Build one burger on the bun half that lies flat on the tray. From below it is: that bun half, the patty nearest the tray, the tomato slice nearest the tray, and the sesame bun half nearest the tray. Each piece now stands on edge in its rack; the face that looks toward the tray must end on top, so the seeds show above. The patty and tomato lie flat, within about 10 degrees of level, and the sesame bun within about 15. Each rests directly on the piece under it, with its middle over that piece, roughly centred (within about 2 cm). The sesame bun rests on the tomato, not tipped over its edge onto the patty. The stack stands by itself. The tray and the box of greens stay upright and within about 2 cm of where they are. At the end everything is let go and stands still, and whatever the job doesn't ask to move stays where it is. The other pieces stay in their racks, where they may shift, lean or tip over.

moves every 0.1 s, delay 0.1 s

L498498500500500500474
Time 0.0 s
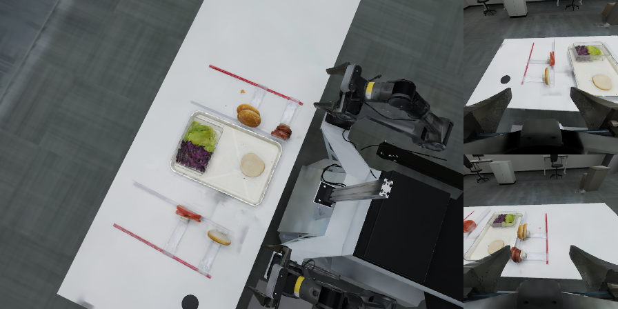C580 R577738342420553529537504593114 L524745207422557525532503595115

L496497500499500501474
L490492502499501502486
L484487503498502503500
L475481507497503505500
L470476509496504507500
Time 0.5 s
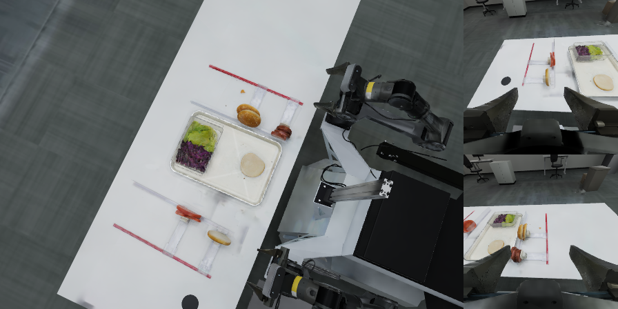C580 R577738342420553529537504593114 L521744207422558525533505594089

L463471516496507509500
L458468522495509510500
L453468534495512512500
L450469543495514513500
L453474555495518513500
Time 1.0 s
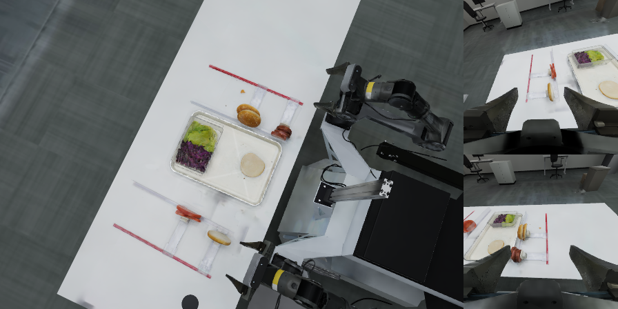C580 R577738342420553529537504593114 L506736215420553529542515589089

L457479563495521514500
L466487574496525513500
L473493581498527511500
L485502588500529509500
L494508591501531508500
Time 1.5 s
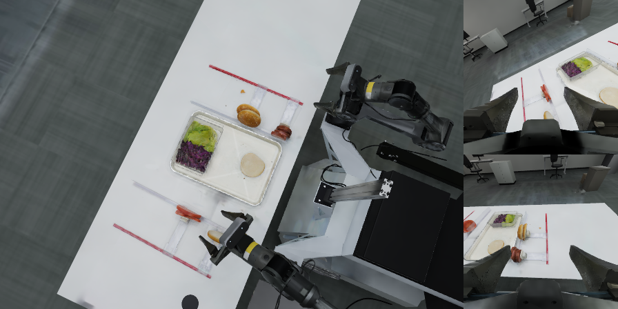C580 R577738342420553529537504593114 L491733241426546549565529571089

L508517593502534506500
L519522594503535504500
L536531591504537500500
L547535588505538497500
L561541579507538493500
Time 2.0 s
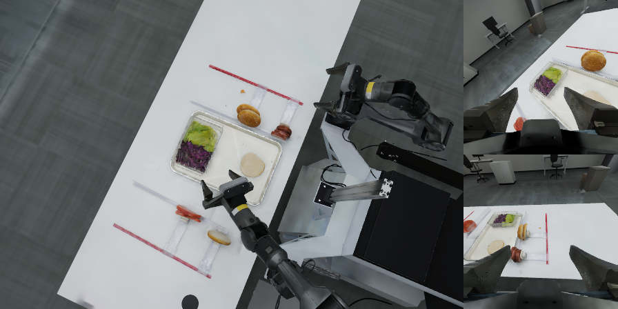C580 R577738342420553529537504593114 L495744273451545574587533538089

L571544571507538490500
L577544556507536487500
L579541545507533485500
L574535531506529485500
L568530521505525485500
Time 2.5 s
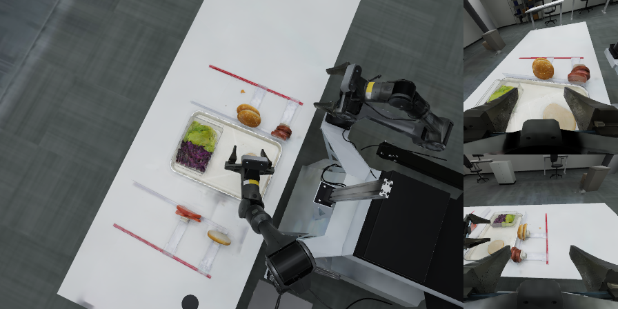C580 R577738342420553529537504593114 L524767300504544590598516488089

L556522513504520487500
L547517508504517488500
L533510505503512491500
L524505503503508493500
L514501503502505495500
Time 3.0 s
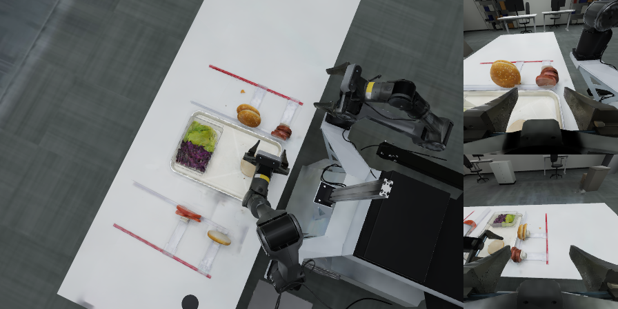C580 R577738342420553529537504593114 L543777304532539587594502465089

L509498503502503497500
L506497503502502498500
L505497503
L504497503
L504497503
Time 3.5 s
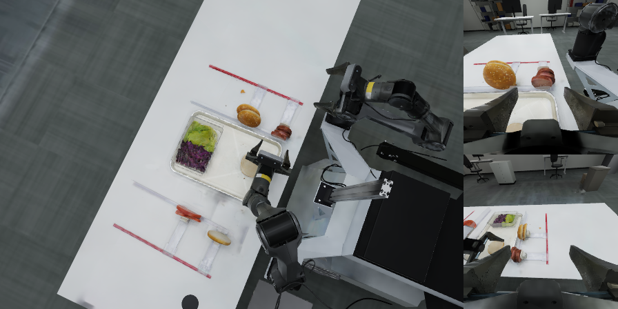C580 R577738342420553529537504593114 L545777304534538586593500463089

L503498502
L503499501
hold
hold
hold
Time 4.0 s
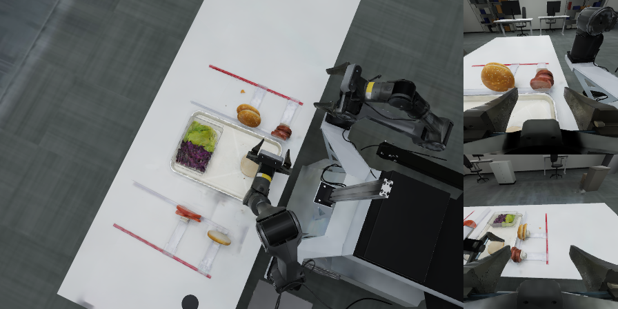C580 R577738342420553529537504593114 L546777305536536586592499462089

hold
L500502502
L501504504
L503507509
L505510513
L505513517500498500500
L504514518
L504514518
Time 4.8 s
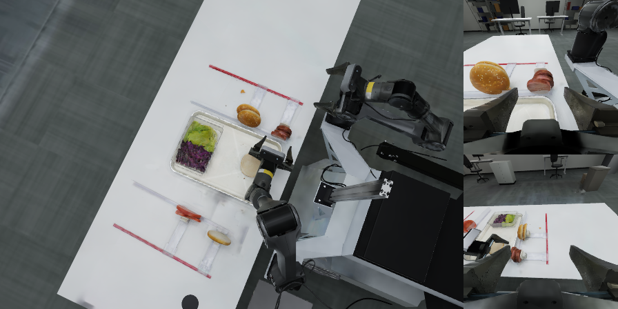C580 R577738342420553529537504593114 L549781309537536586592498461089

L504514517
L502512514
L500510510500497502500
L498506505499497502500
L497504502
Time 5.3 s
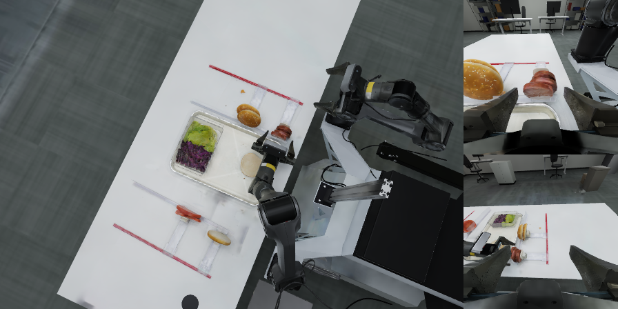C580 R577738342420553529537504593114 L551785314536535586593498462089

L497502501
L496502501
L496502501
L496502501
L497502500
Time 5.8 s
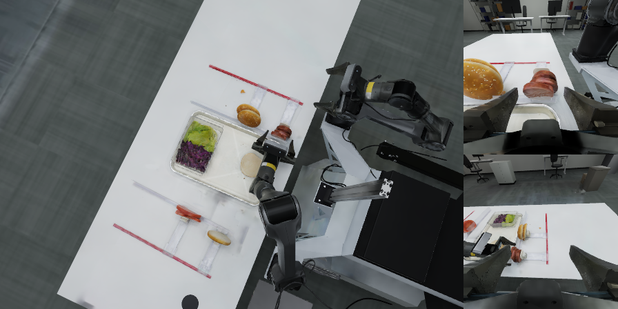C580 R577738342420553529537504593114 L551786315535536586593498463089

L498501500
hold
hold
hold
L500499500501500500460
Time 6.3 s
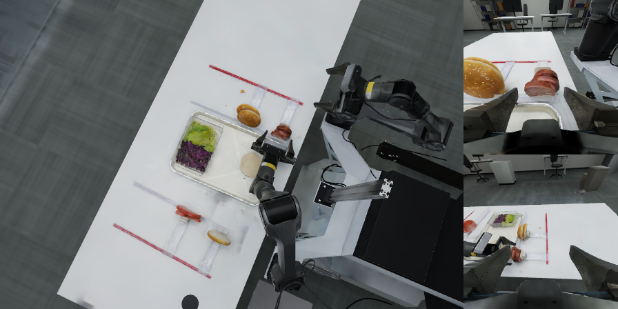C580 R577738342420553529537504593114 L551786315534537587593499464089

L500499500501501500460
L500499500500500500471
L500499500500500499490
L500499500500500499490
L500499500500501500490
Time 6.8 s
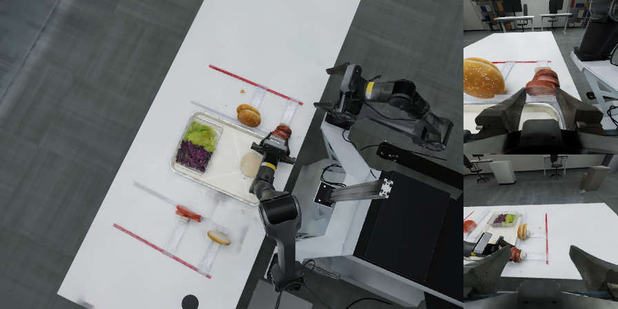C580 R577738342420553529537504593114 L551786315534537587593499464057

hold
hold
hold
hold
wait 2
L500493500
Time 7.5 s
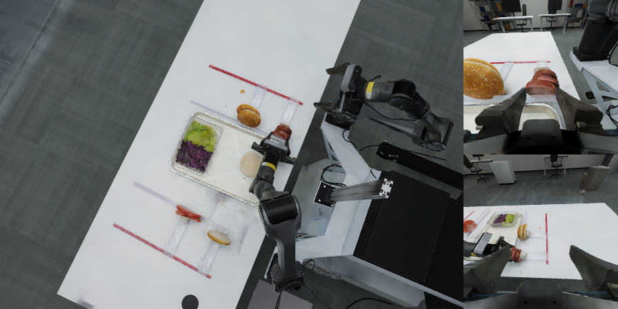C580 R577738342420553529537504593114 L551786315535537586593499463057

L500487500
L500476500
L500468499
L498468496499500504490
L496471494498499508490
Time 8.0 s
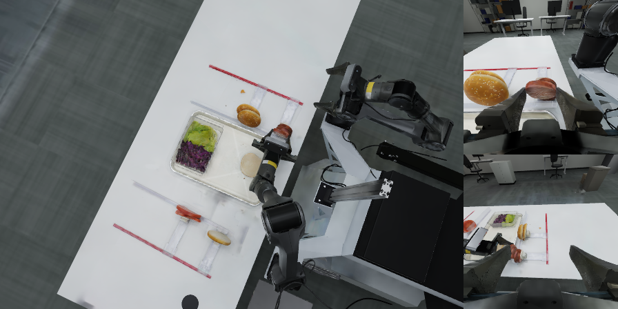C580 R577738342420553529537504593114 L551778316535536587593501462057

L493486489496500518490
L490497486494501526490
L486507481492504537490
L485510478489506544490
L483512475486510548490
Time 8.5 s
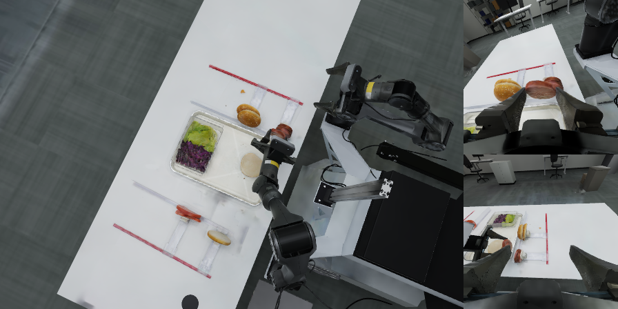C580 R577738342420553529537504593114 L547772312523550584587528460057

L481512473484511549490
L479512472481514548490
L479512472478516547490
L478510473475517543490
L478508475473519542490
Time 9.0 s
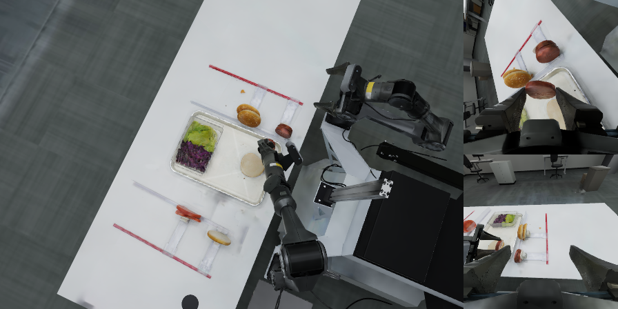C580 R577738342420553529537504593114 L539775302496575566545561435057

L479507473468521538490
L480508472465520534490
L481508472463520529490
L482511471461518525490
L485511474464515519490
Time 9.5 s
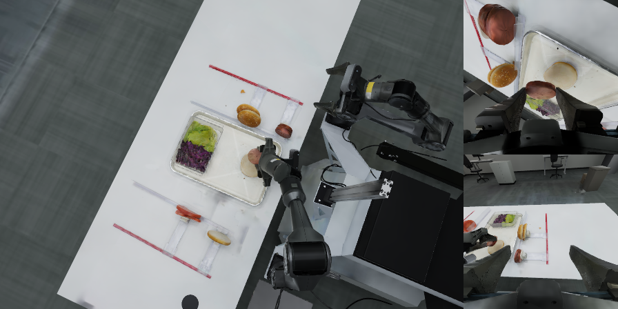C580 R577738342420553529537504593114 L531776294472587540498542409057

L489511477468512514490
L493509482476509509490
L496507486482506505490
L499506490489503502490
L501505492493502501490
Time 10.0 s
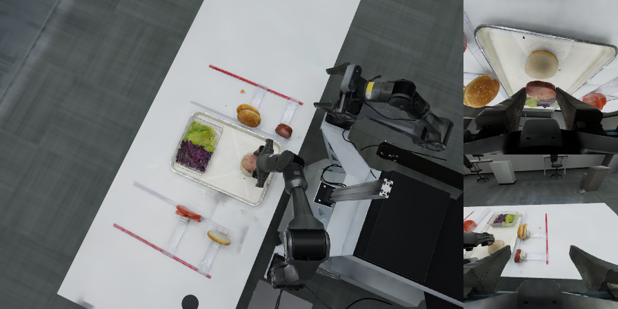C580 R577738342420553529537504593114 L526778288458590513477503403057

L502505494496501500490
L502505494496500500490
L502505494496500500490
L502505494496500500490
L502504496
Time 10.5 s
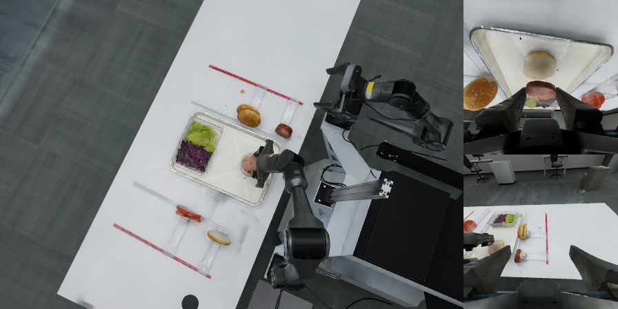C580 R577738342420553529537504593114 L526779287458590511477501403057

L501503497
L501502498
L500500499
hold
hold
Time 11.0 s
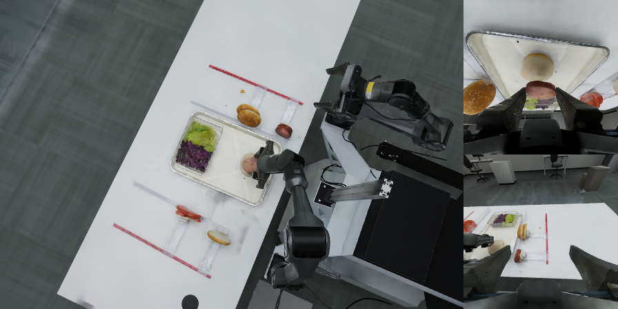C580 R577738342420553529537504593114 L526779286458590509477498403057

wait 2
L500502501
L501505501
L502510502
L502515503
L503518504
L503520504
L503520505
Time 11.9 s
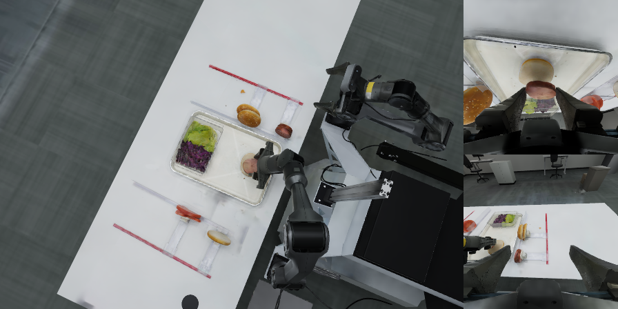C580 R577738342420553529537504593114 L527784286458591506478496403057

L503520505
L502516504
L502512503
L501507502
L501504502
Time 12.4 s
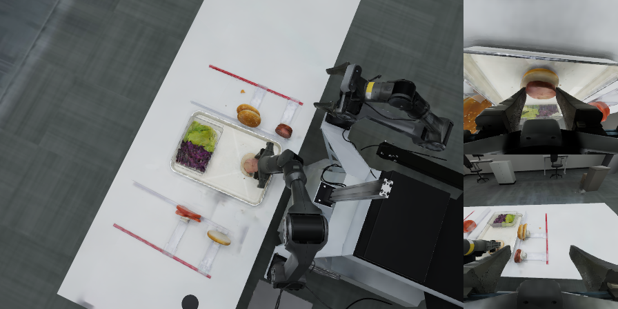C580 R577738342420553529537504593114 L528790287458591507477497403057

L500502502
L500501502
L500502502
hold
hold
hold
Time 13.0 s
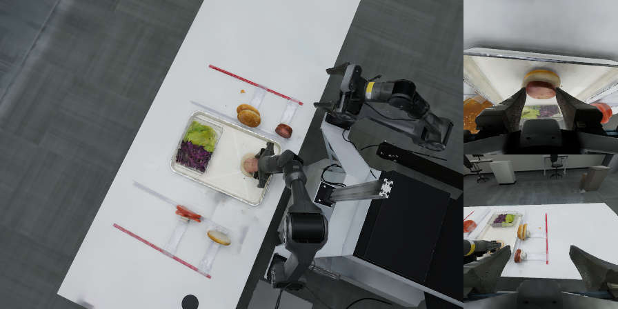C580 R577738342420553529537504593114 L528791288458591508477498403057

hold
hold
L500500500500500500540
L500500500500500500540
L500500500500500500540
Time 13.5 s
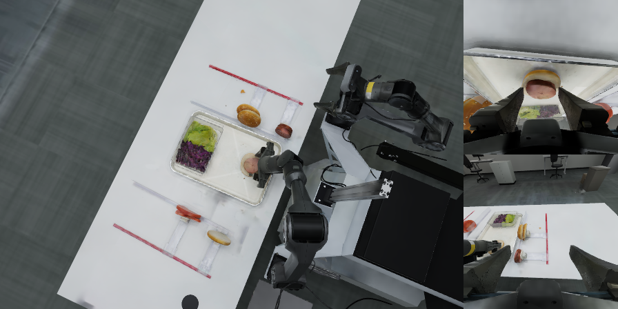C580 R577738342420553529537504593114 L528791288458590508476498403077

L500500500500500500527
L500500500500500500514
L500500500500500500505
hold
hold
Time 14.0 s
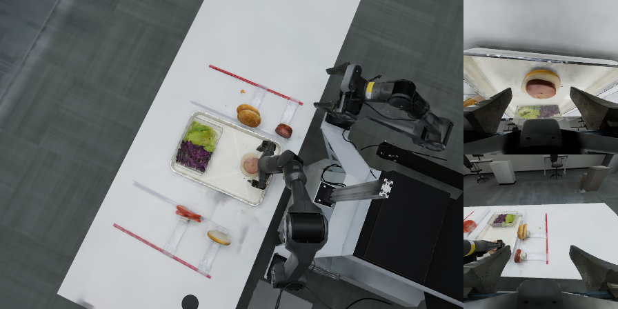C580 R577738342420553529537504593114 L528791288458590509476498403114

hold
R499498499500499500500 L502490499
R497496498500498499500 L504480499
R493491495500495498500 L505465497501498500500
R489486493501492497500 L505453495502496499500
R483479489501488497500 L497453492506489497500
R478474486502484497500 L490457489509483496500
R470467483502481497500 L479461483514474494500
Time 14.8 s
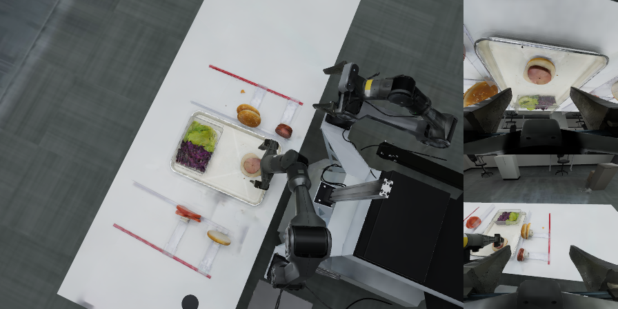C580 R574734340421557523530503595114 L529778286459591510481502402114

R464464481502478497500 L470461476518467492500
R454461477502475497500 L464458466522458490500
R446461475502473497500 L462455461526453489500
R438464472502472497500 L465454457529450489500
R434468470502472498500 L468454454531449489500
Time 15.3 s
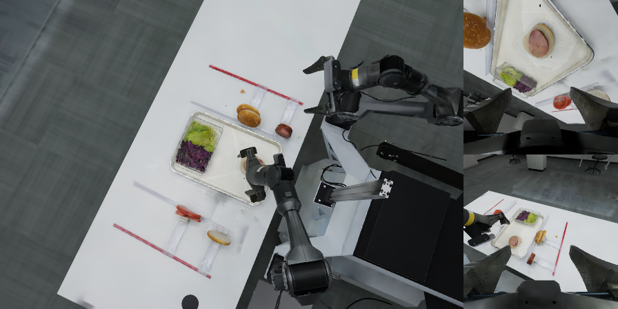C580 R558721332422562498498500600114 L516762275461591515532529410114

R430475467501473499500 L473457451532450489500
R428481465501473500500 L477458451533450489500
R425489462500474501500 L483461451534452490500
R424495459500475501500 L487463452535453491500
R424505455499476502500 L492466453536454492500
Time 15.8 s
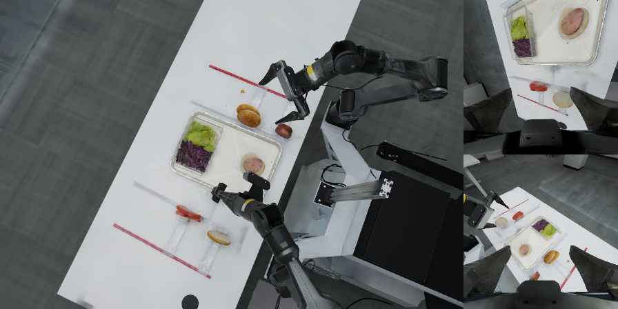C580 R529713318431566470461501592114 L505745254458587526582549470114

R424512452499476502500 L496468455537455492500
R426521447498477503500 L500471457538456493500
R428528444498478503500 L503472459538458495500
R433539440498479503500 L506476465536462496500
R437546438498480503500 L507479469533466498500
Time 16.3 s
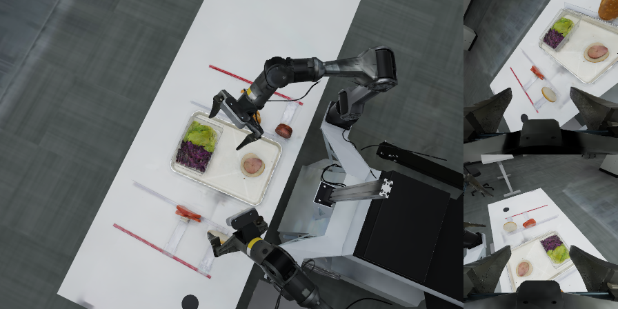C580 R499723298445565448434503575114 L503734235445576535580537546114

R444555436498481503500 L507483477528473499500
R450561434498482503500 L506485482524479500500
R460563437498484504500 L504489489518486500500
R468563441498486504500 L503491494513490501500
R478557449498488504500 L502492499508495501500
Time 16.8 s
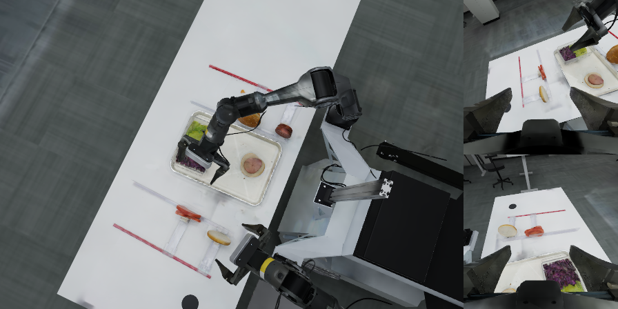C580 R478749273459563434417504555114 L506730225434566536559516579114

R483552455498490503500 L501493500505498502500
R489542464498492503500 L500493500503499502500
R492534470499494503500 L500494501503500502500
R495522478499495502500 L500494501502500502500
R496514484499497502500 L500494502502501502500
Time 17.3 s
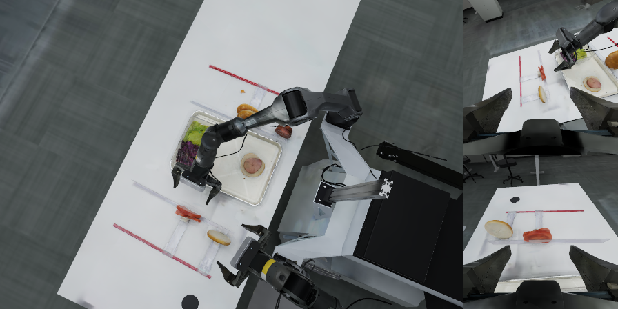C580 R473770258467562429411503545114 L506729224433565536556512582114

R498505490 L500495502
R499501493 L500495501
R499498495 L500496501
R499498496 L500498500
R499499496 L499498500
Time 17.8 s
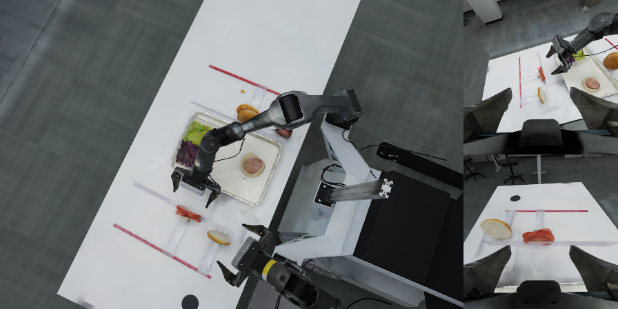C580 R473773256467562428410502543114 L506728225432563538557512581114

R499499496 L499498500
R499499496
R500499497
hold
hold
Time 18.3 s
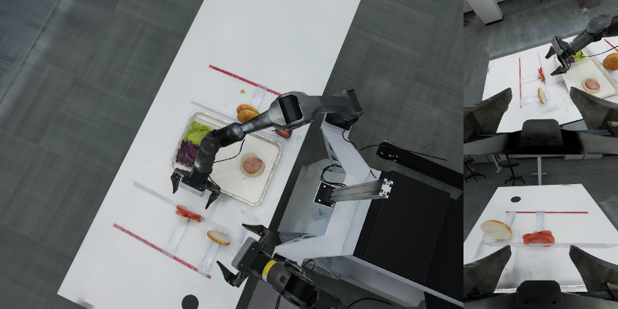C580 R472772255467561428410502543114 L506728225432563538557512581114

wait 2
R499503498
R498505496
R497511491
R496516487
R495519484
R495520484
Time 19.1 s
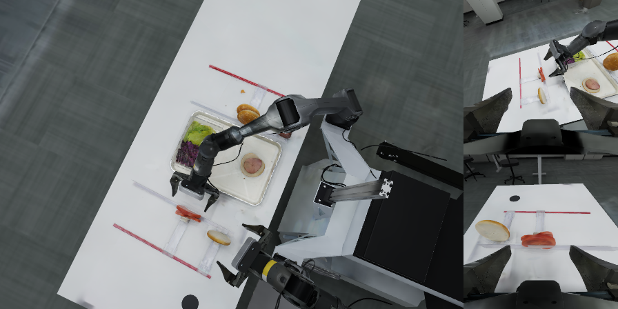C580 R471776252467561428409501542114 L506728225432563538557512581114

R495520484
R494520485
R495516488
R497512492
R498506497
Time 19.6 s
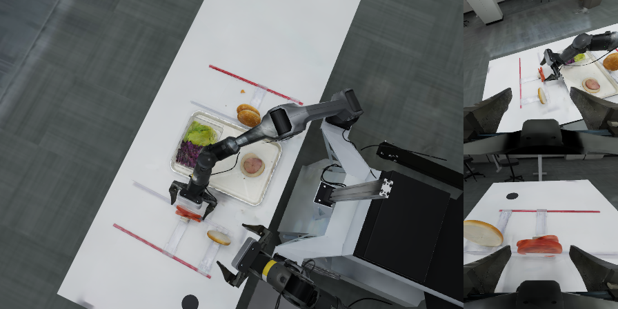C580 R469784246467560427409502542114 L506728225432563538557512581114

R499502499
hold
hold
hold
R500501501501501500466
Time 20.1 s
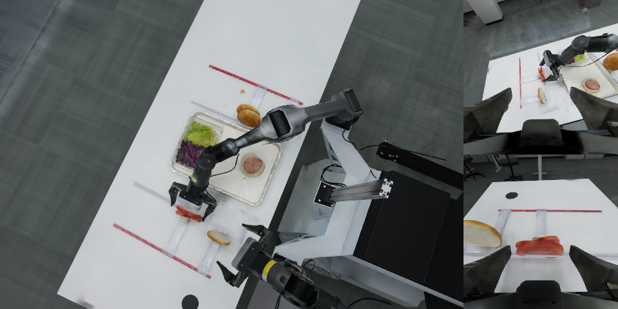C580 R469785245467560427410502543114 L506728225432563538557512581114

R500501501501501500466
R500500501500500500480
R501500501500500500490
R501500501500500500490
R501500501500500499490
hold
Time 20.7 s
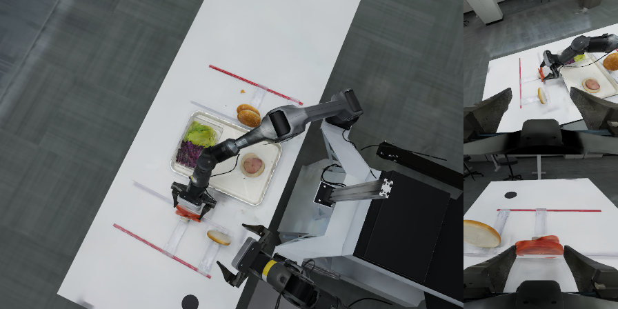C580 R468785245466561428410501543091 L506728225432563538557512581114

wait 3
R501492500
R501484500
R500470500
R500458499
R502452501503498503490
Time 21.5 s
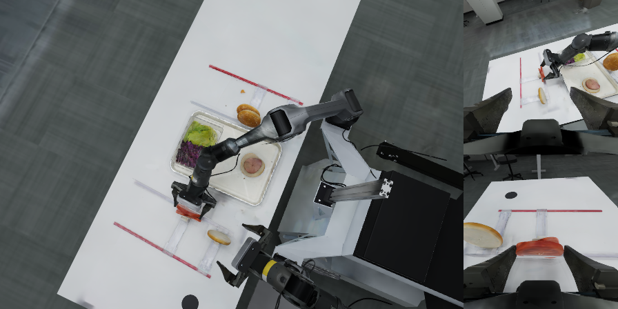C580 R469784245467562429410503544091 L506728225432563538557512581114

R506452504506498504490
R514468511514495506490
R522484515520493507490
R533499522528488509490
R541507527534484511490
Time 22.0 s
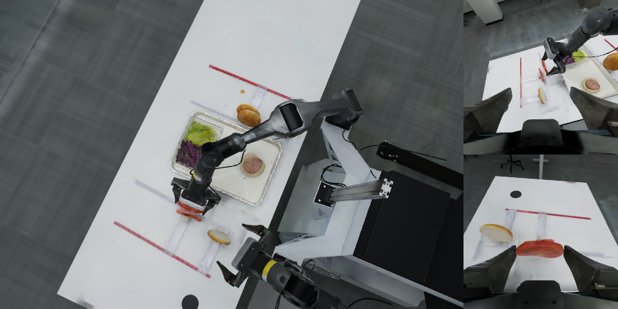C580 R474770250468572438408491538091 L506728225432563538557512581114

R545509531538480513490
R546507534540477515490
R545506535540473516490
R543505535540470517490
R542505534539467516490
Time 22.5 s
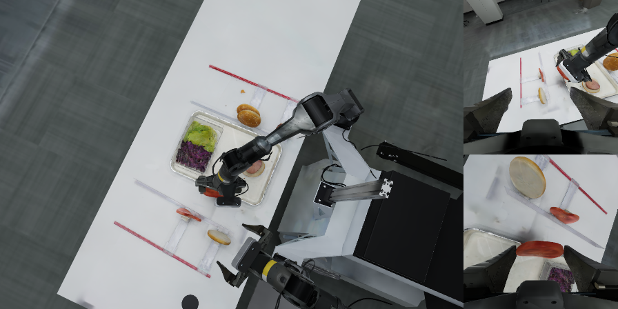C580 R495774263471592473405468496091 L506728225432563538557512581114

R541504534539465516490
R541504533539462515490
R540504532538459514490
R538504530536457513490
R536504528534457511490
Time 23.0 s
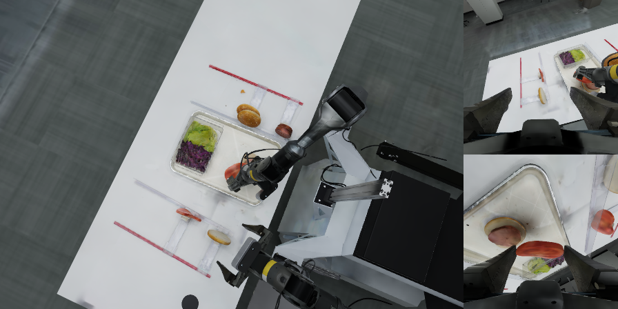C580 R516778279460591507430474434091 L506728225432563538557512581114

R530503522529462509490
R524501517524467507490
R515500509516476505490
R510499505510483504490
R504498500505490503490
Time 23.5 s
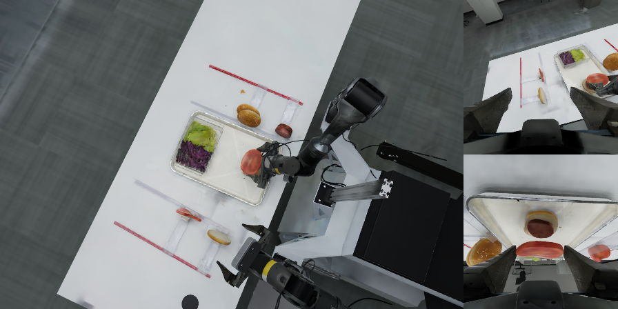C580 R528780288446583517469499405091 L506728225432563538557512581114

R501498498502494502490
R499498497500497501490
R499498497
R499498497
R499499497
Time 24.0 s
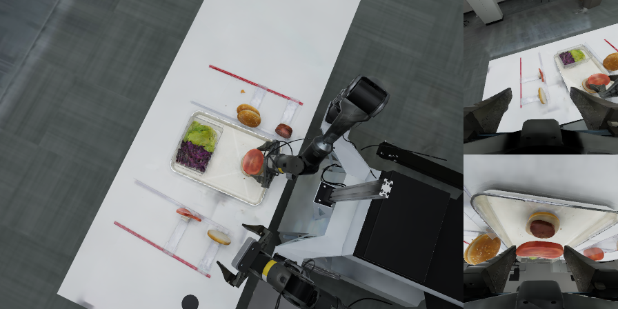C580 R529780289444582516475501403091 L506728225432563538557512581114

R499499498
R499499498
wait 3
R499502499
R500506499
R500512498
R501519498
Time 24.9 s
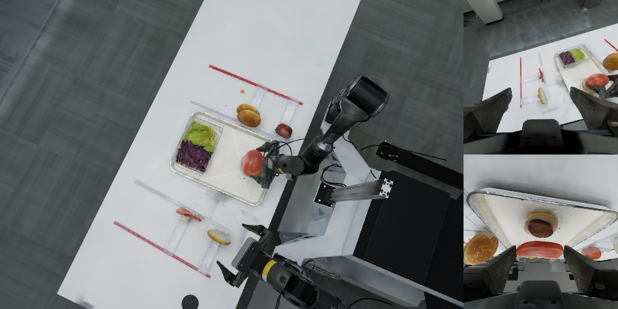C580 R528779288443581514476501403091 L506728225432563538557512581114

R502525499
R503526500
R503522501
R503519501
R502513502
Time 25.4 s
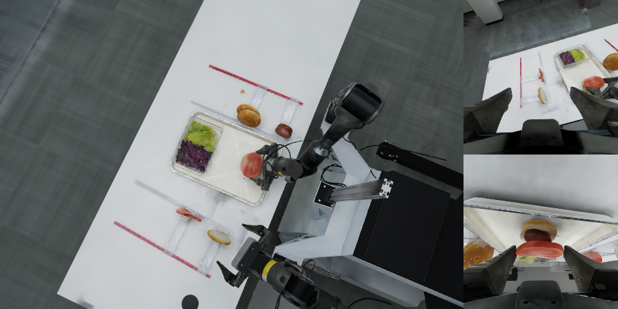C580 R528786286443581514477500403091 L506728225432563538557512581114

R502510502
R502507503
R502507503
R502507503
R502507503
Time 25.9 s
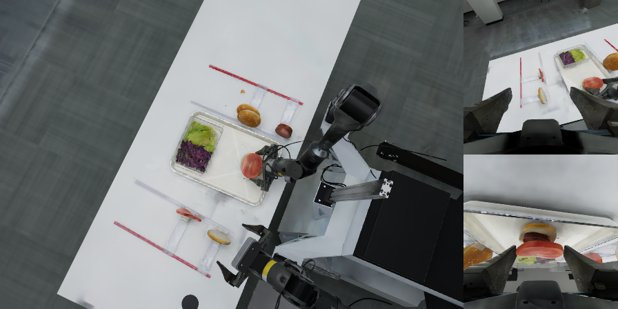C580 R528787286443581513477500403091 L506728225432563538557512581114

R502505503
R502503502
R501502501
hold
hold
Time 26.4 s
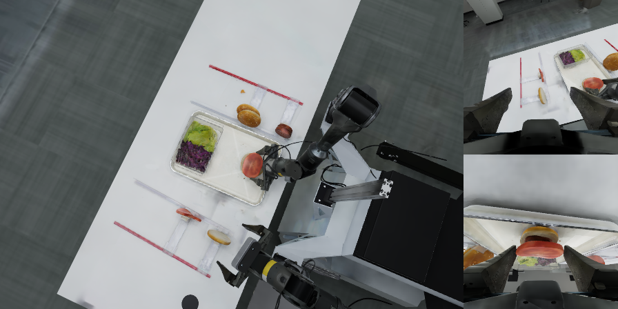C580 R529789287444581515476501403091 L506728225432563538557512581114

hold
hold
R500499500500500500524
R500499501500500500524
R500500501500500500515
hold
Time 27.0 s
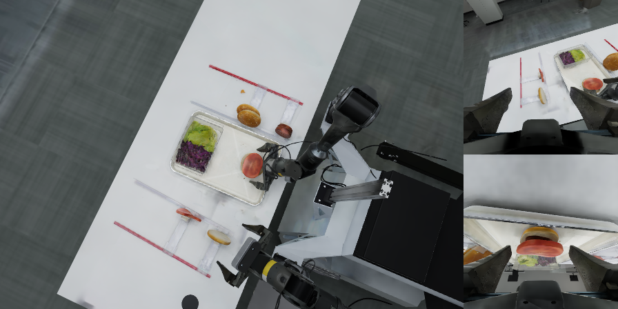C580 R529789287444581515476501403112 L506728225432563538557512581114

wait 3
R503490499 L500500504500502500500
R506480498501500501500 L500500508499504499500
R509466500499502501500 L498500520498509497500
R510455503498504501500 L498500530497514496500
R504458511494511501500 L497502544496521495500
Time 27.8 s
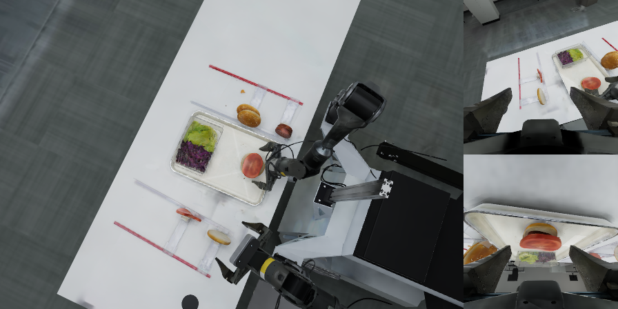C580 R531783287444581515476501403113 L505728228435565540561512578114

R500464517490517501500 L498503554496526494500
R496470529485525502500 L499506567496531493500
R492470539481532503500 L501508574496534493500
R494468550476541505500 L503513579498534494500
R498467557473547505500 L506516579499534495500
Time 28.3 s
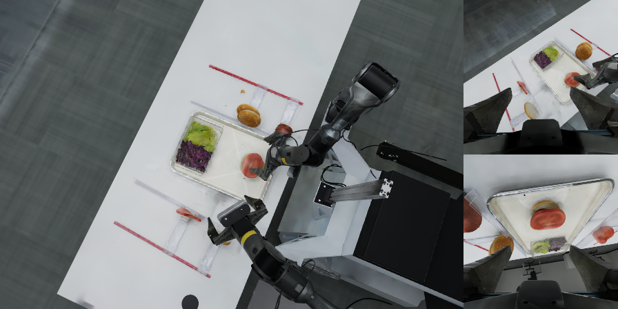C580 R530770296445582516450483415113 L504730252461573556587509549114

R504467561469551507500 L509521579501532495500
R508467561467553508500 L511526579501531495500
R514468558466553509500 L515530578503530496500
R517469555466552510500 L518534577503529497500
R522470550466551512500 L522541574504527497500
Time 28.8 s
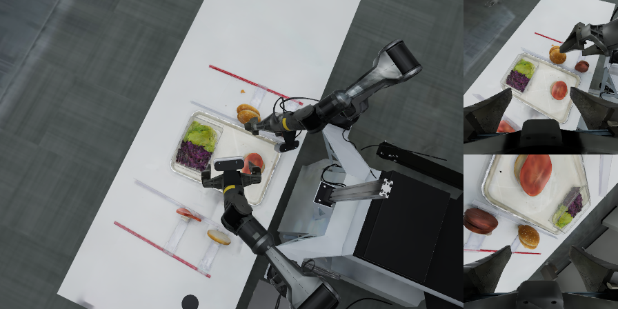C580 R532756320448583518415451480113 L506742285495575566600501507114

R524471546466550513500 L525545572505525498500
R527473541466548515500 L527547565505522498500
R528474537467547516500 L528547558505520499500
R530475531467546518500 L526541546504516499500
R531475527467545519500 L524535536504513499500
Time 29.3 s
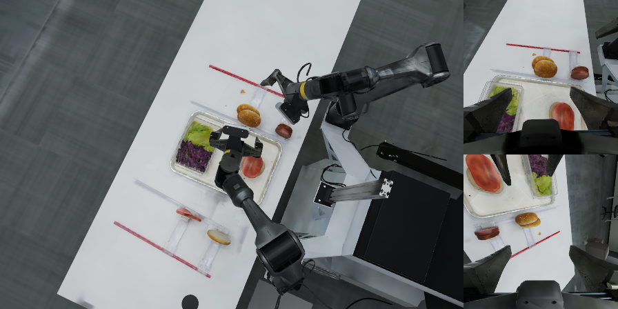C580 R542745339444580518440445558113 L514762312518572567597498476114

R531477522467542521500 L519524524503509499500
R530478518468540522500 L515515516502507499500
R526480512472534521500 L511506509502504500500
R523482508475530520500 L508500504501503500500
R518485505481523516500 L507498502
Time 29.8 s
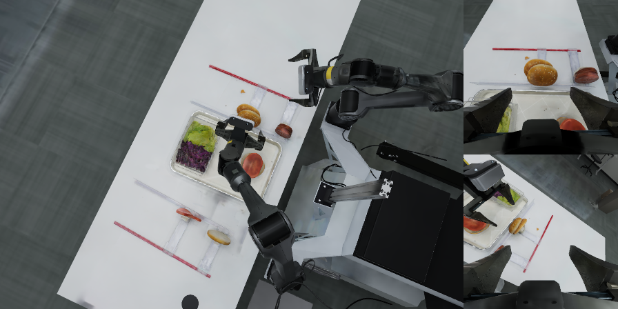C580 R554736348433570522499469595113 L518772320524570568594499467114

R514488503484519514500 L507498501
R510491501489513510500 L508499500
R507493500492509508500 L508499500
R503495499495505505500 L507499500
R501496499497503503500 L505499499
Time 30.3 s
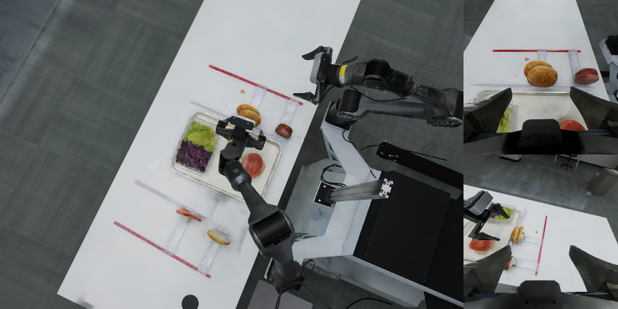C580 R559732349428564527524487596113 L519772321524570568594500467114

R500497499498501502500 L504499499
R500497499 L503499499
R500497498 L502499499
R500497499
R500497499
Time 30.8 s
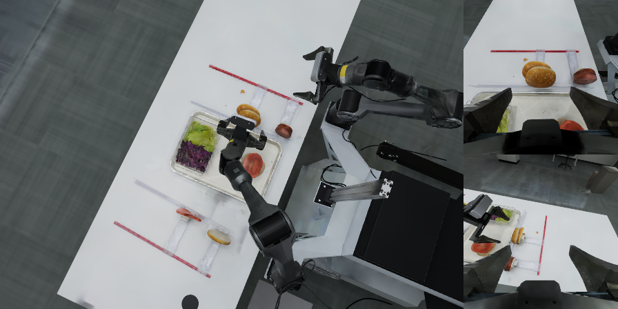C580 R559732349428564527526489596113 L520772321525569567594499466114

R500498499
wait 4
L500502501
L501503503
L502509507
L503514511
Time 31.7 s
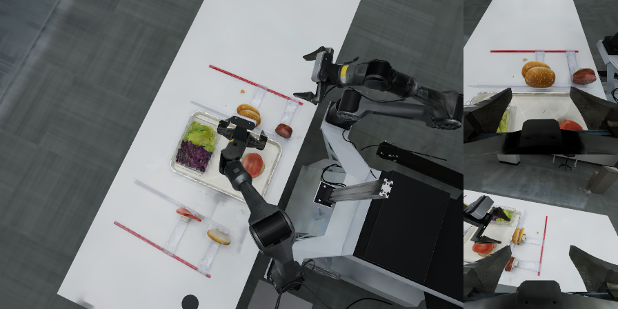C580 R559732349427563526526490596113 L520772321525569567594499465114

L503518515
L502520517500498500500
L500520518
L500520518501497500500
L500520517501497500500
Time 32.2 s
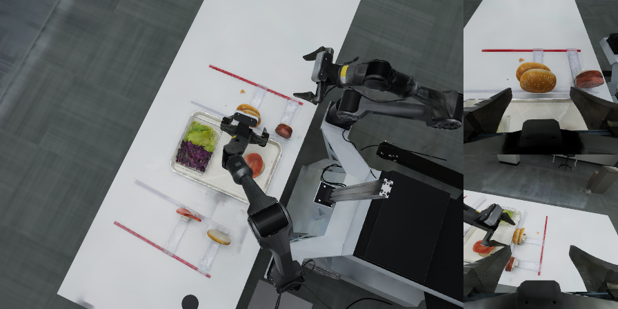C580 R559732349427563526526490596113 L523778326527570566593498464114

L500519517501497501500
L499515514
L498511511
L497507507
L497504505
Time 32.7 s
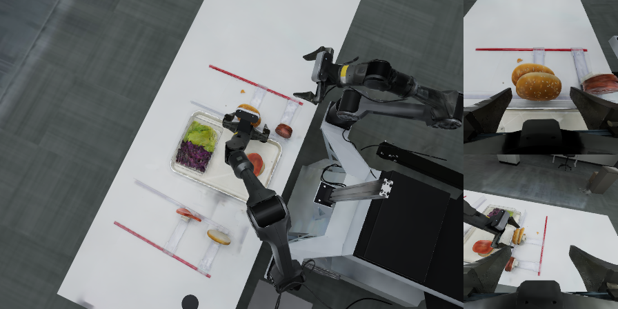C580 R559732349427563526526490596113 L524784330526569567594498465114

L497503503
L496503503
L496503503
L496503503
L497502502
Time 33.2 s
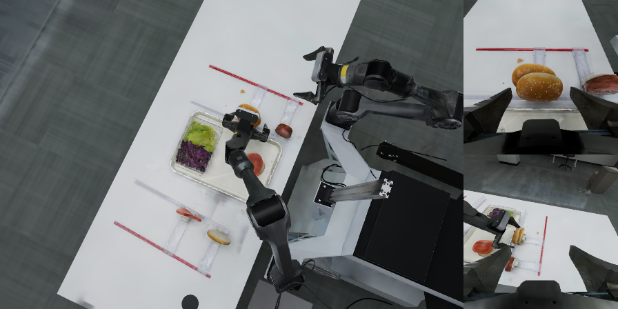C580 R559732349427563526526490596113 L524785330526569567594499466114

L498501502
hold
hold
hold
hold
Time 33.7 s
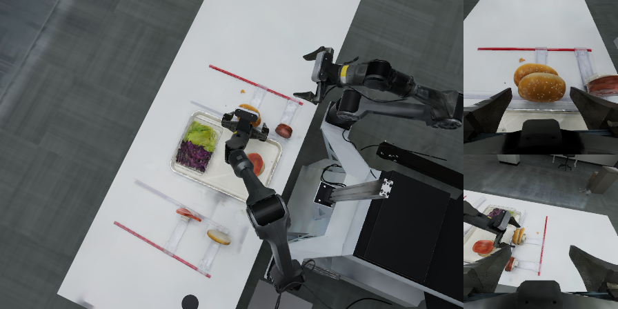C580 R559732349427563526526490596113 L523785331525569568594499467114

L501500500500500500462
L501500500500500500462
L500500500500500500476
L500500499500500500491
L500500499500500500492
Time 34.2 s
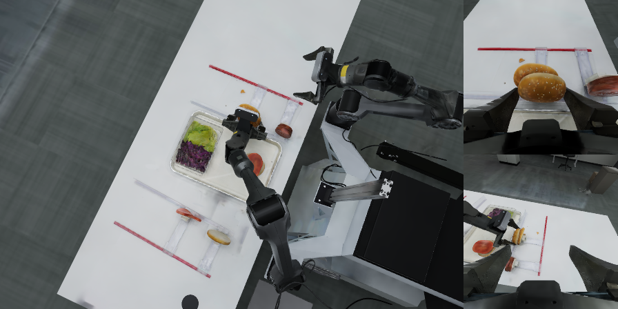C580 R559732349427563526526490596113 L523785331524569568594499467085

L500500499500500500491
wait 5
L500493499
L500486500
L500473500
L500461500
L501456498500503503490
L502457496499505505490
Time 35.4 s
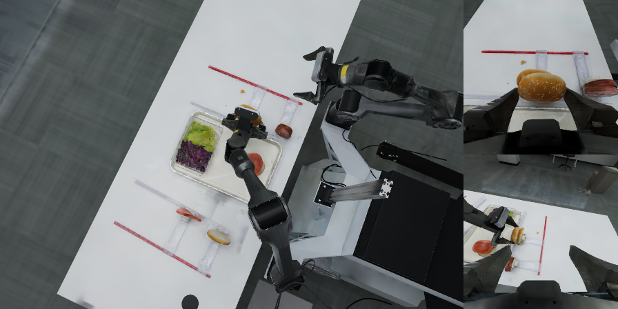C580 R559732349427563526526490596113 L523779331524570567595499467085

L503472489495510512490
L503485483493513518490
L503496475490519526490
L504500471487523531490
L503504465485526536490
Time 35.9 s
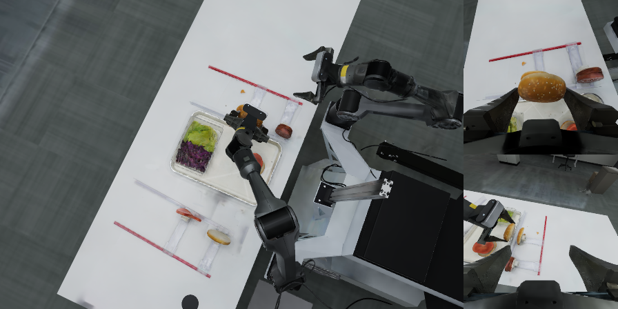C580 R559732349427563526526490596113 L523771325518580558586516452085

L503505462483527538490
L501506461483528540490
L499504462483529541490
L498504463484531541490
L497503464484532541490
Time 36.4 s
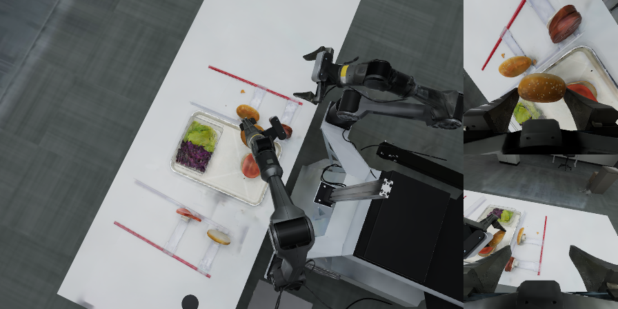C580 R559732349427563526526490596113 L526774310491593535543535417085

L497502465484534541490
L496501466484536542490
L496499468485536540490
L496498470487536538490
L496497476489532531490
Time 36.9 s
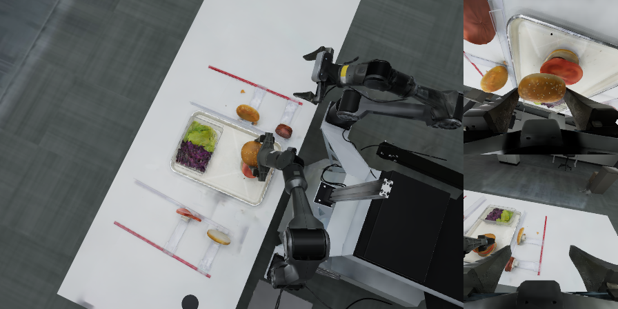C580 R559732349427563526526490596113 L527777295457586528479521405085

L497496481492527526490
L497495489495519518490
L497494494497513513490
L496494498499507508490
L496494500500503505490
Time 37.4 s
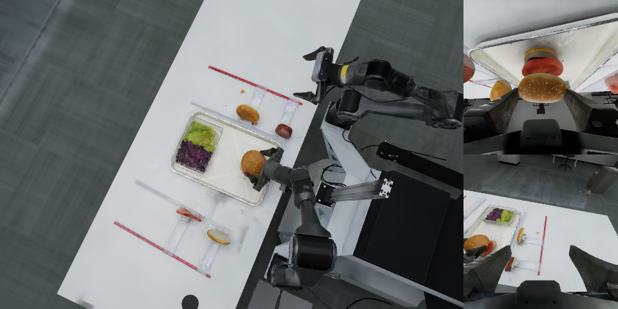C580 R559732349427563526526490596113 L527778288446577535446500416085

L497494500501501503490
L497494501501500503490
L497494501501500503490
L497494501501500503490
L497495501
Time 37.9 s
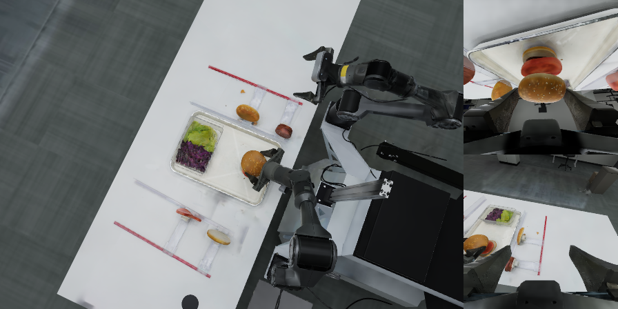C580 R559732349427563526526490596113 L527777288445576536445499417085

L498497501
hold
hold
hold
hold
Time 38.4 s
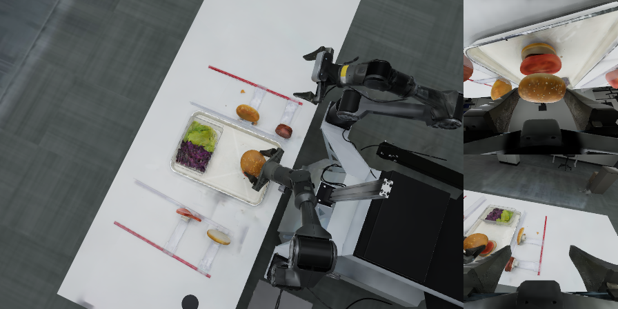C580 R559732349427563526526490596113 L526777288444574536445499417085

L500503500
L500506500
L501512500
L501519499
L502524498
L503527498
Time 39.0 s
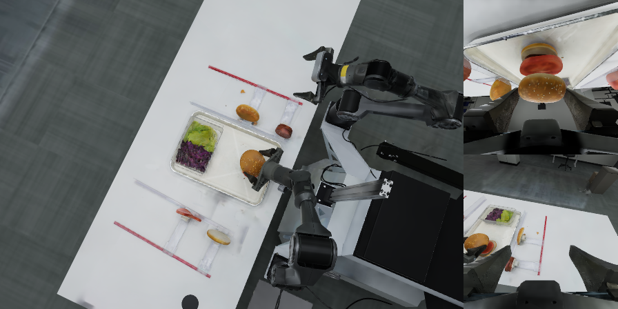C580 R559732349427563526526490596113 L526778288443573537446499416085

L504523499
L504520499
L504514499
L503511499
L503509499
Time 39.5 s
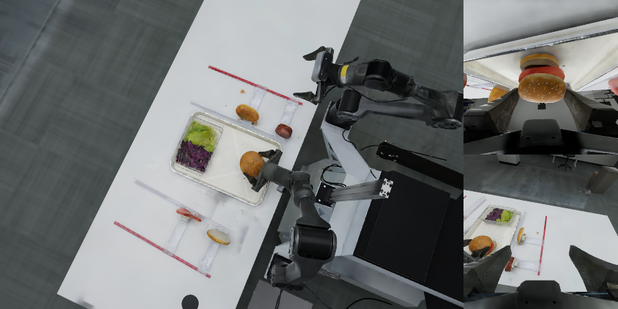C580 R559732349427563526526490596113 L526784288442573537446500416085

L503508498
L503508498
L503508498
L502507498
L501504499
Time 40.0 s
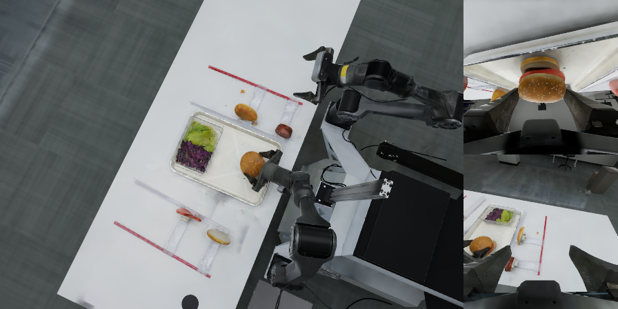C580 R559732349427563526526490596113 L526785288443574537445499416085

L500502500
hold
hold
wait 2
L500500500500500500530
L500500500500500500530
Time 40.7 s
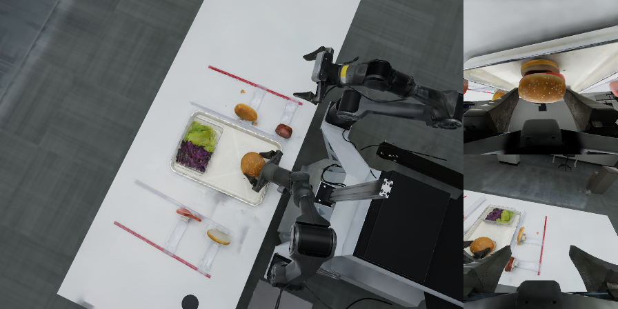C580 R559732349427563526526490596113 L527786288444574536445499417085

L500500500500500500520
hold
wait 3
L502493498
L504486497500501501500
L508473494
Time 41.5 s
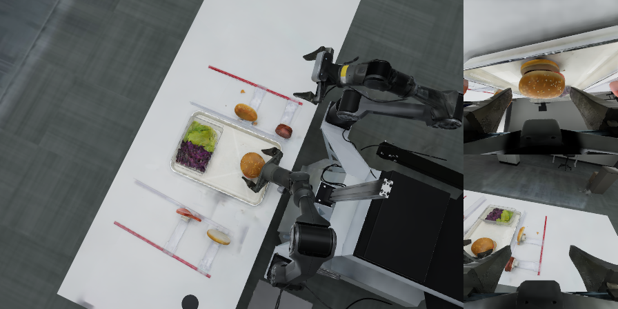C580 R559732349427563526526490596113 L527785288444574537444499417114

L511462491500500502500
L512455488
L513453488500498501500
L511460491501498499500
L508468492
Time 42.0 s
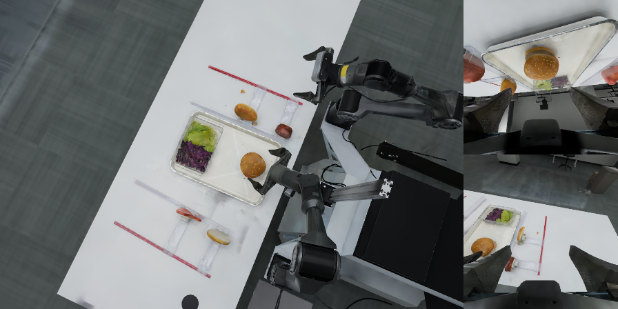C580 R559732349427563526526490596113 L532771285444574537443498418114

L505481495
L502489497
L501493498
L500494499
L500494499
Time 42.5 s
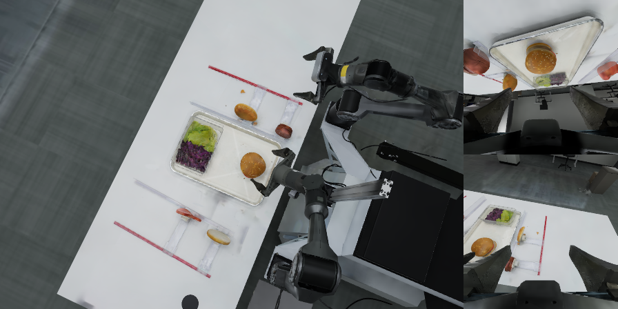C580 R559732349427563526526490596113 L533766283444574537443498418114

L500494499
L501495500
L501497500
hold
hold
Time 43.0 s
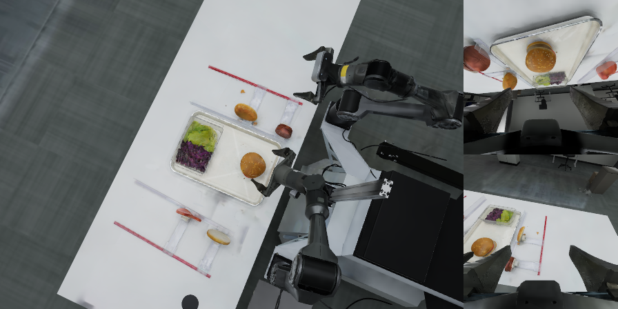C580 R559732349427563526526490596113 L533765283444574537444499417114

hold
hold
hold
hold
hold
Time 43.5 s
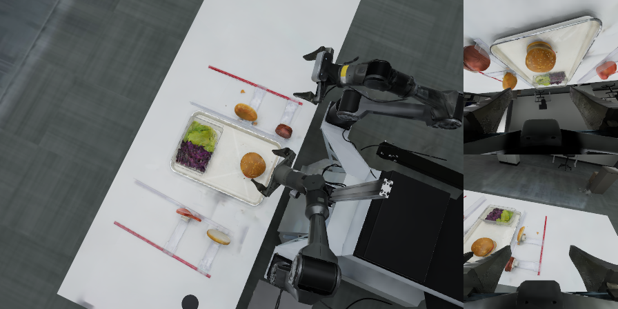C580 R559732349427563526526490596113 L533765283444574537444499417114

hold
hold
hold
hold
hold
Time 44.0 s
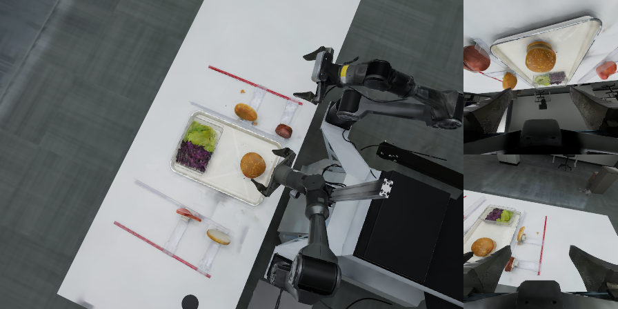C580 R559732349427563526526490596113 L533765283444574537444499417114

hold
hold
hold
hold
hold
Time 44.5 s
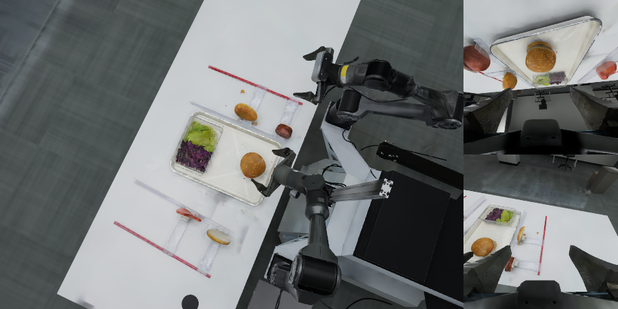C580 R559732349427563526526490596113 L533765283444574537444499417114

done
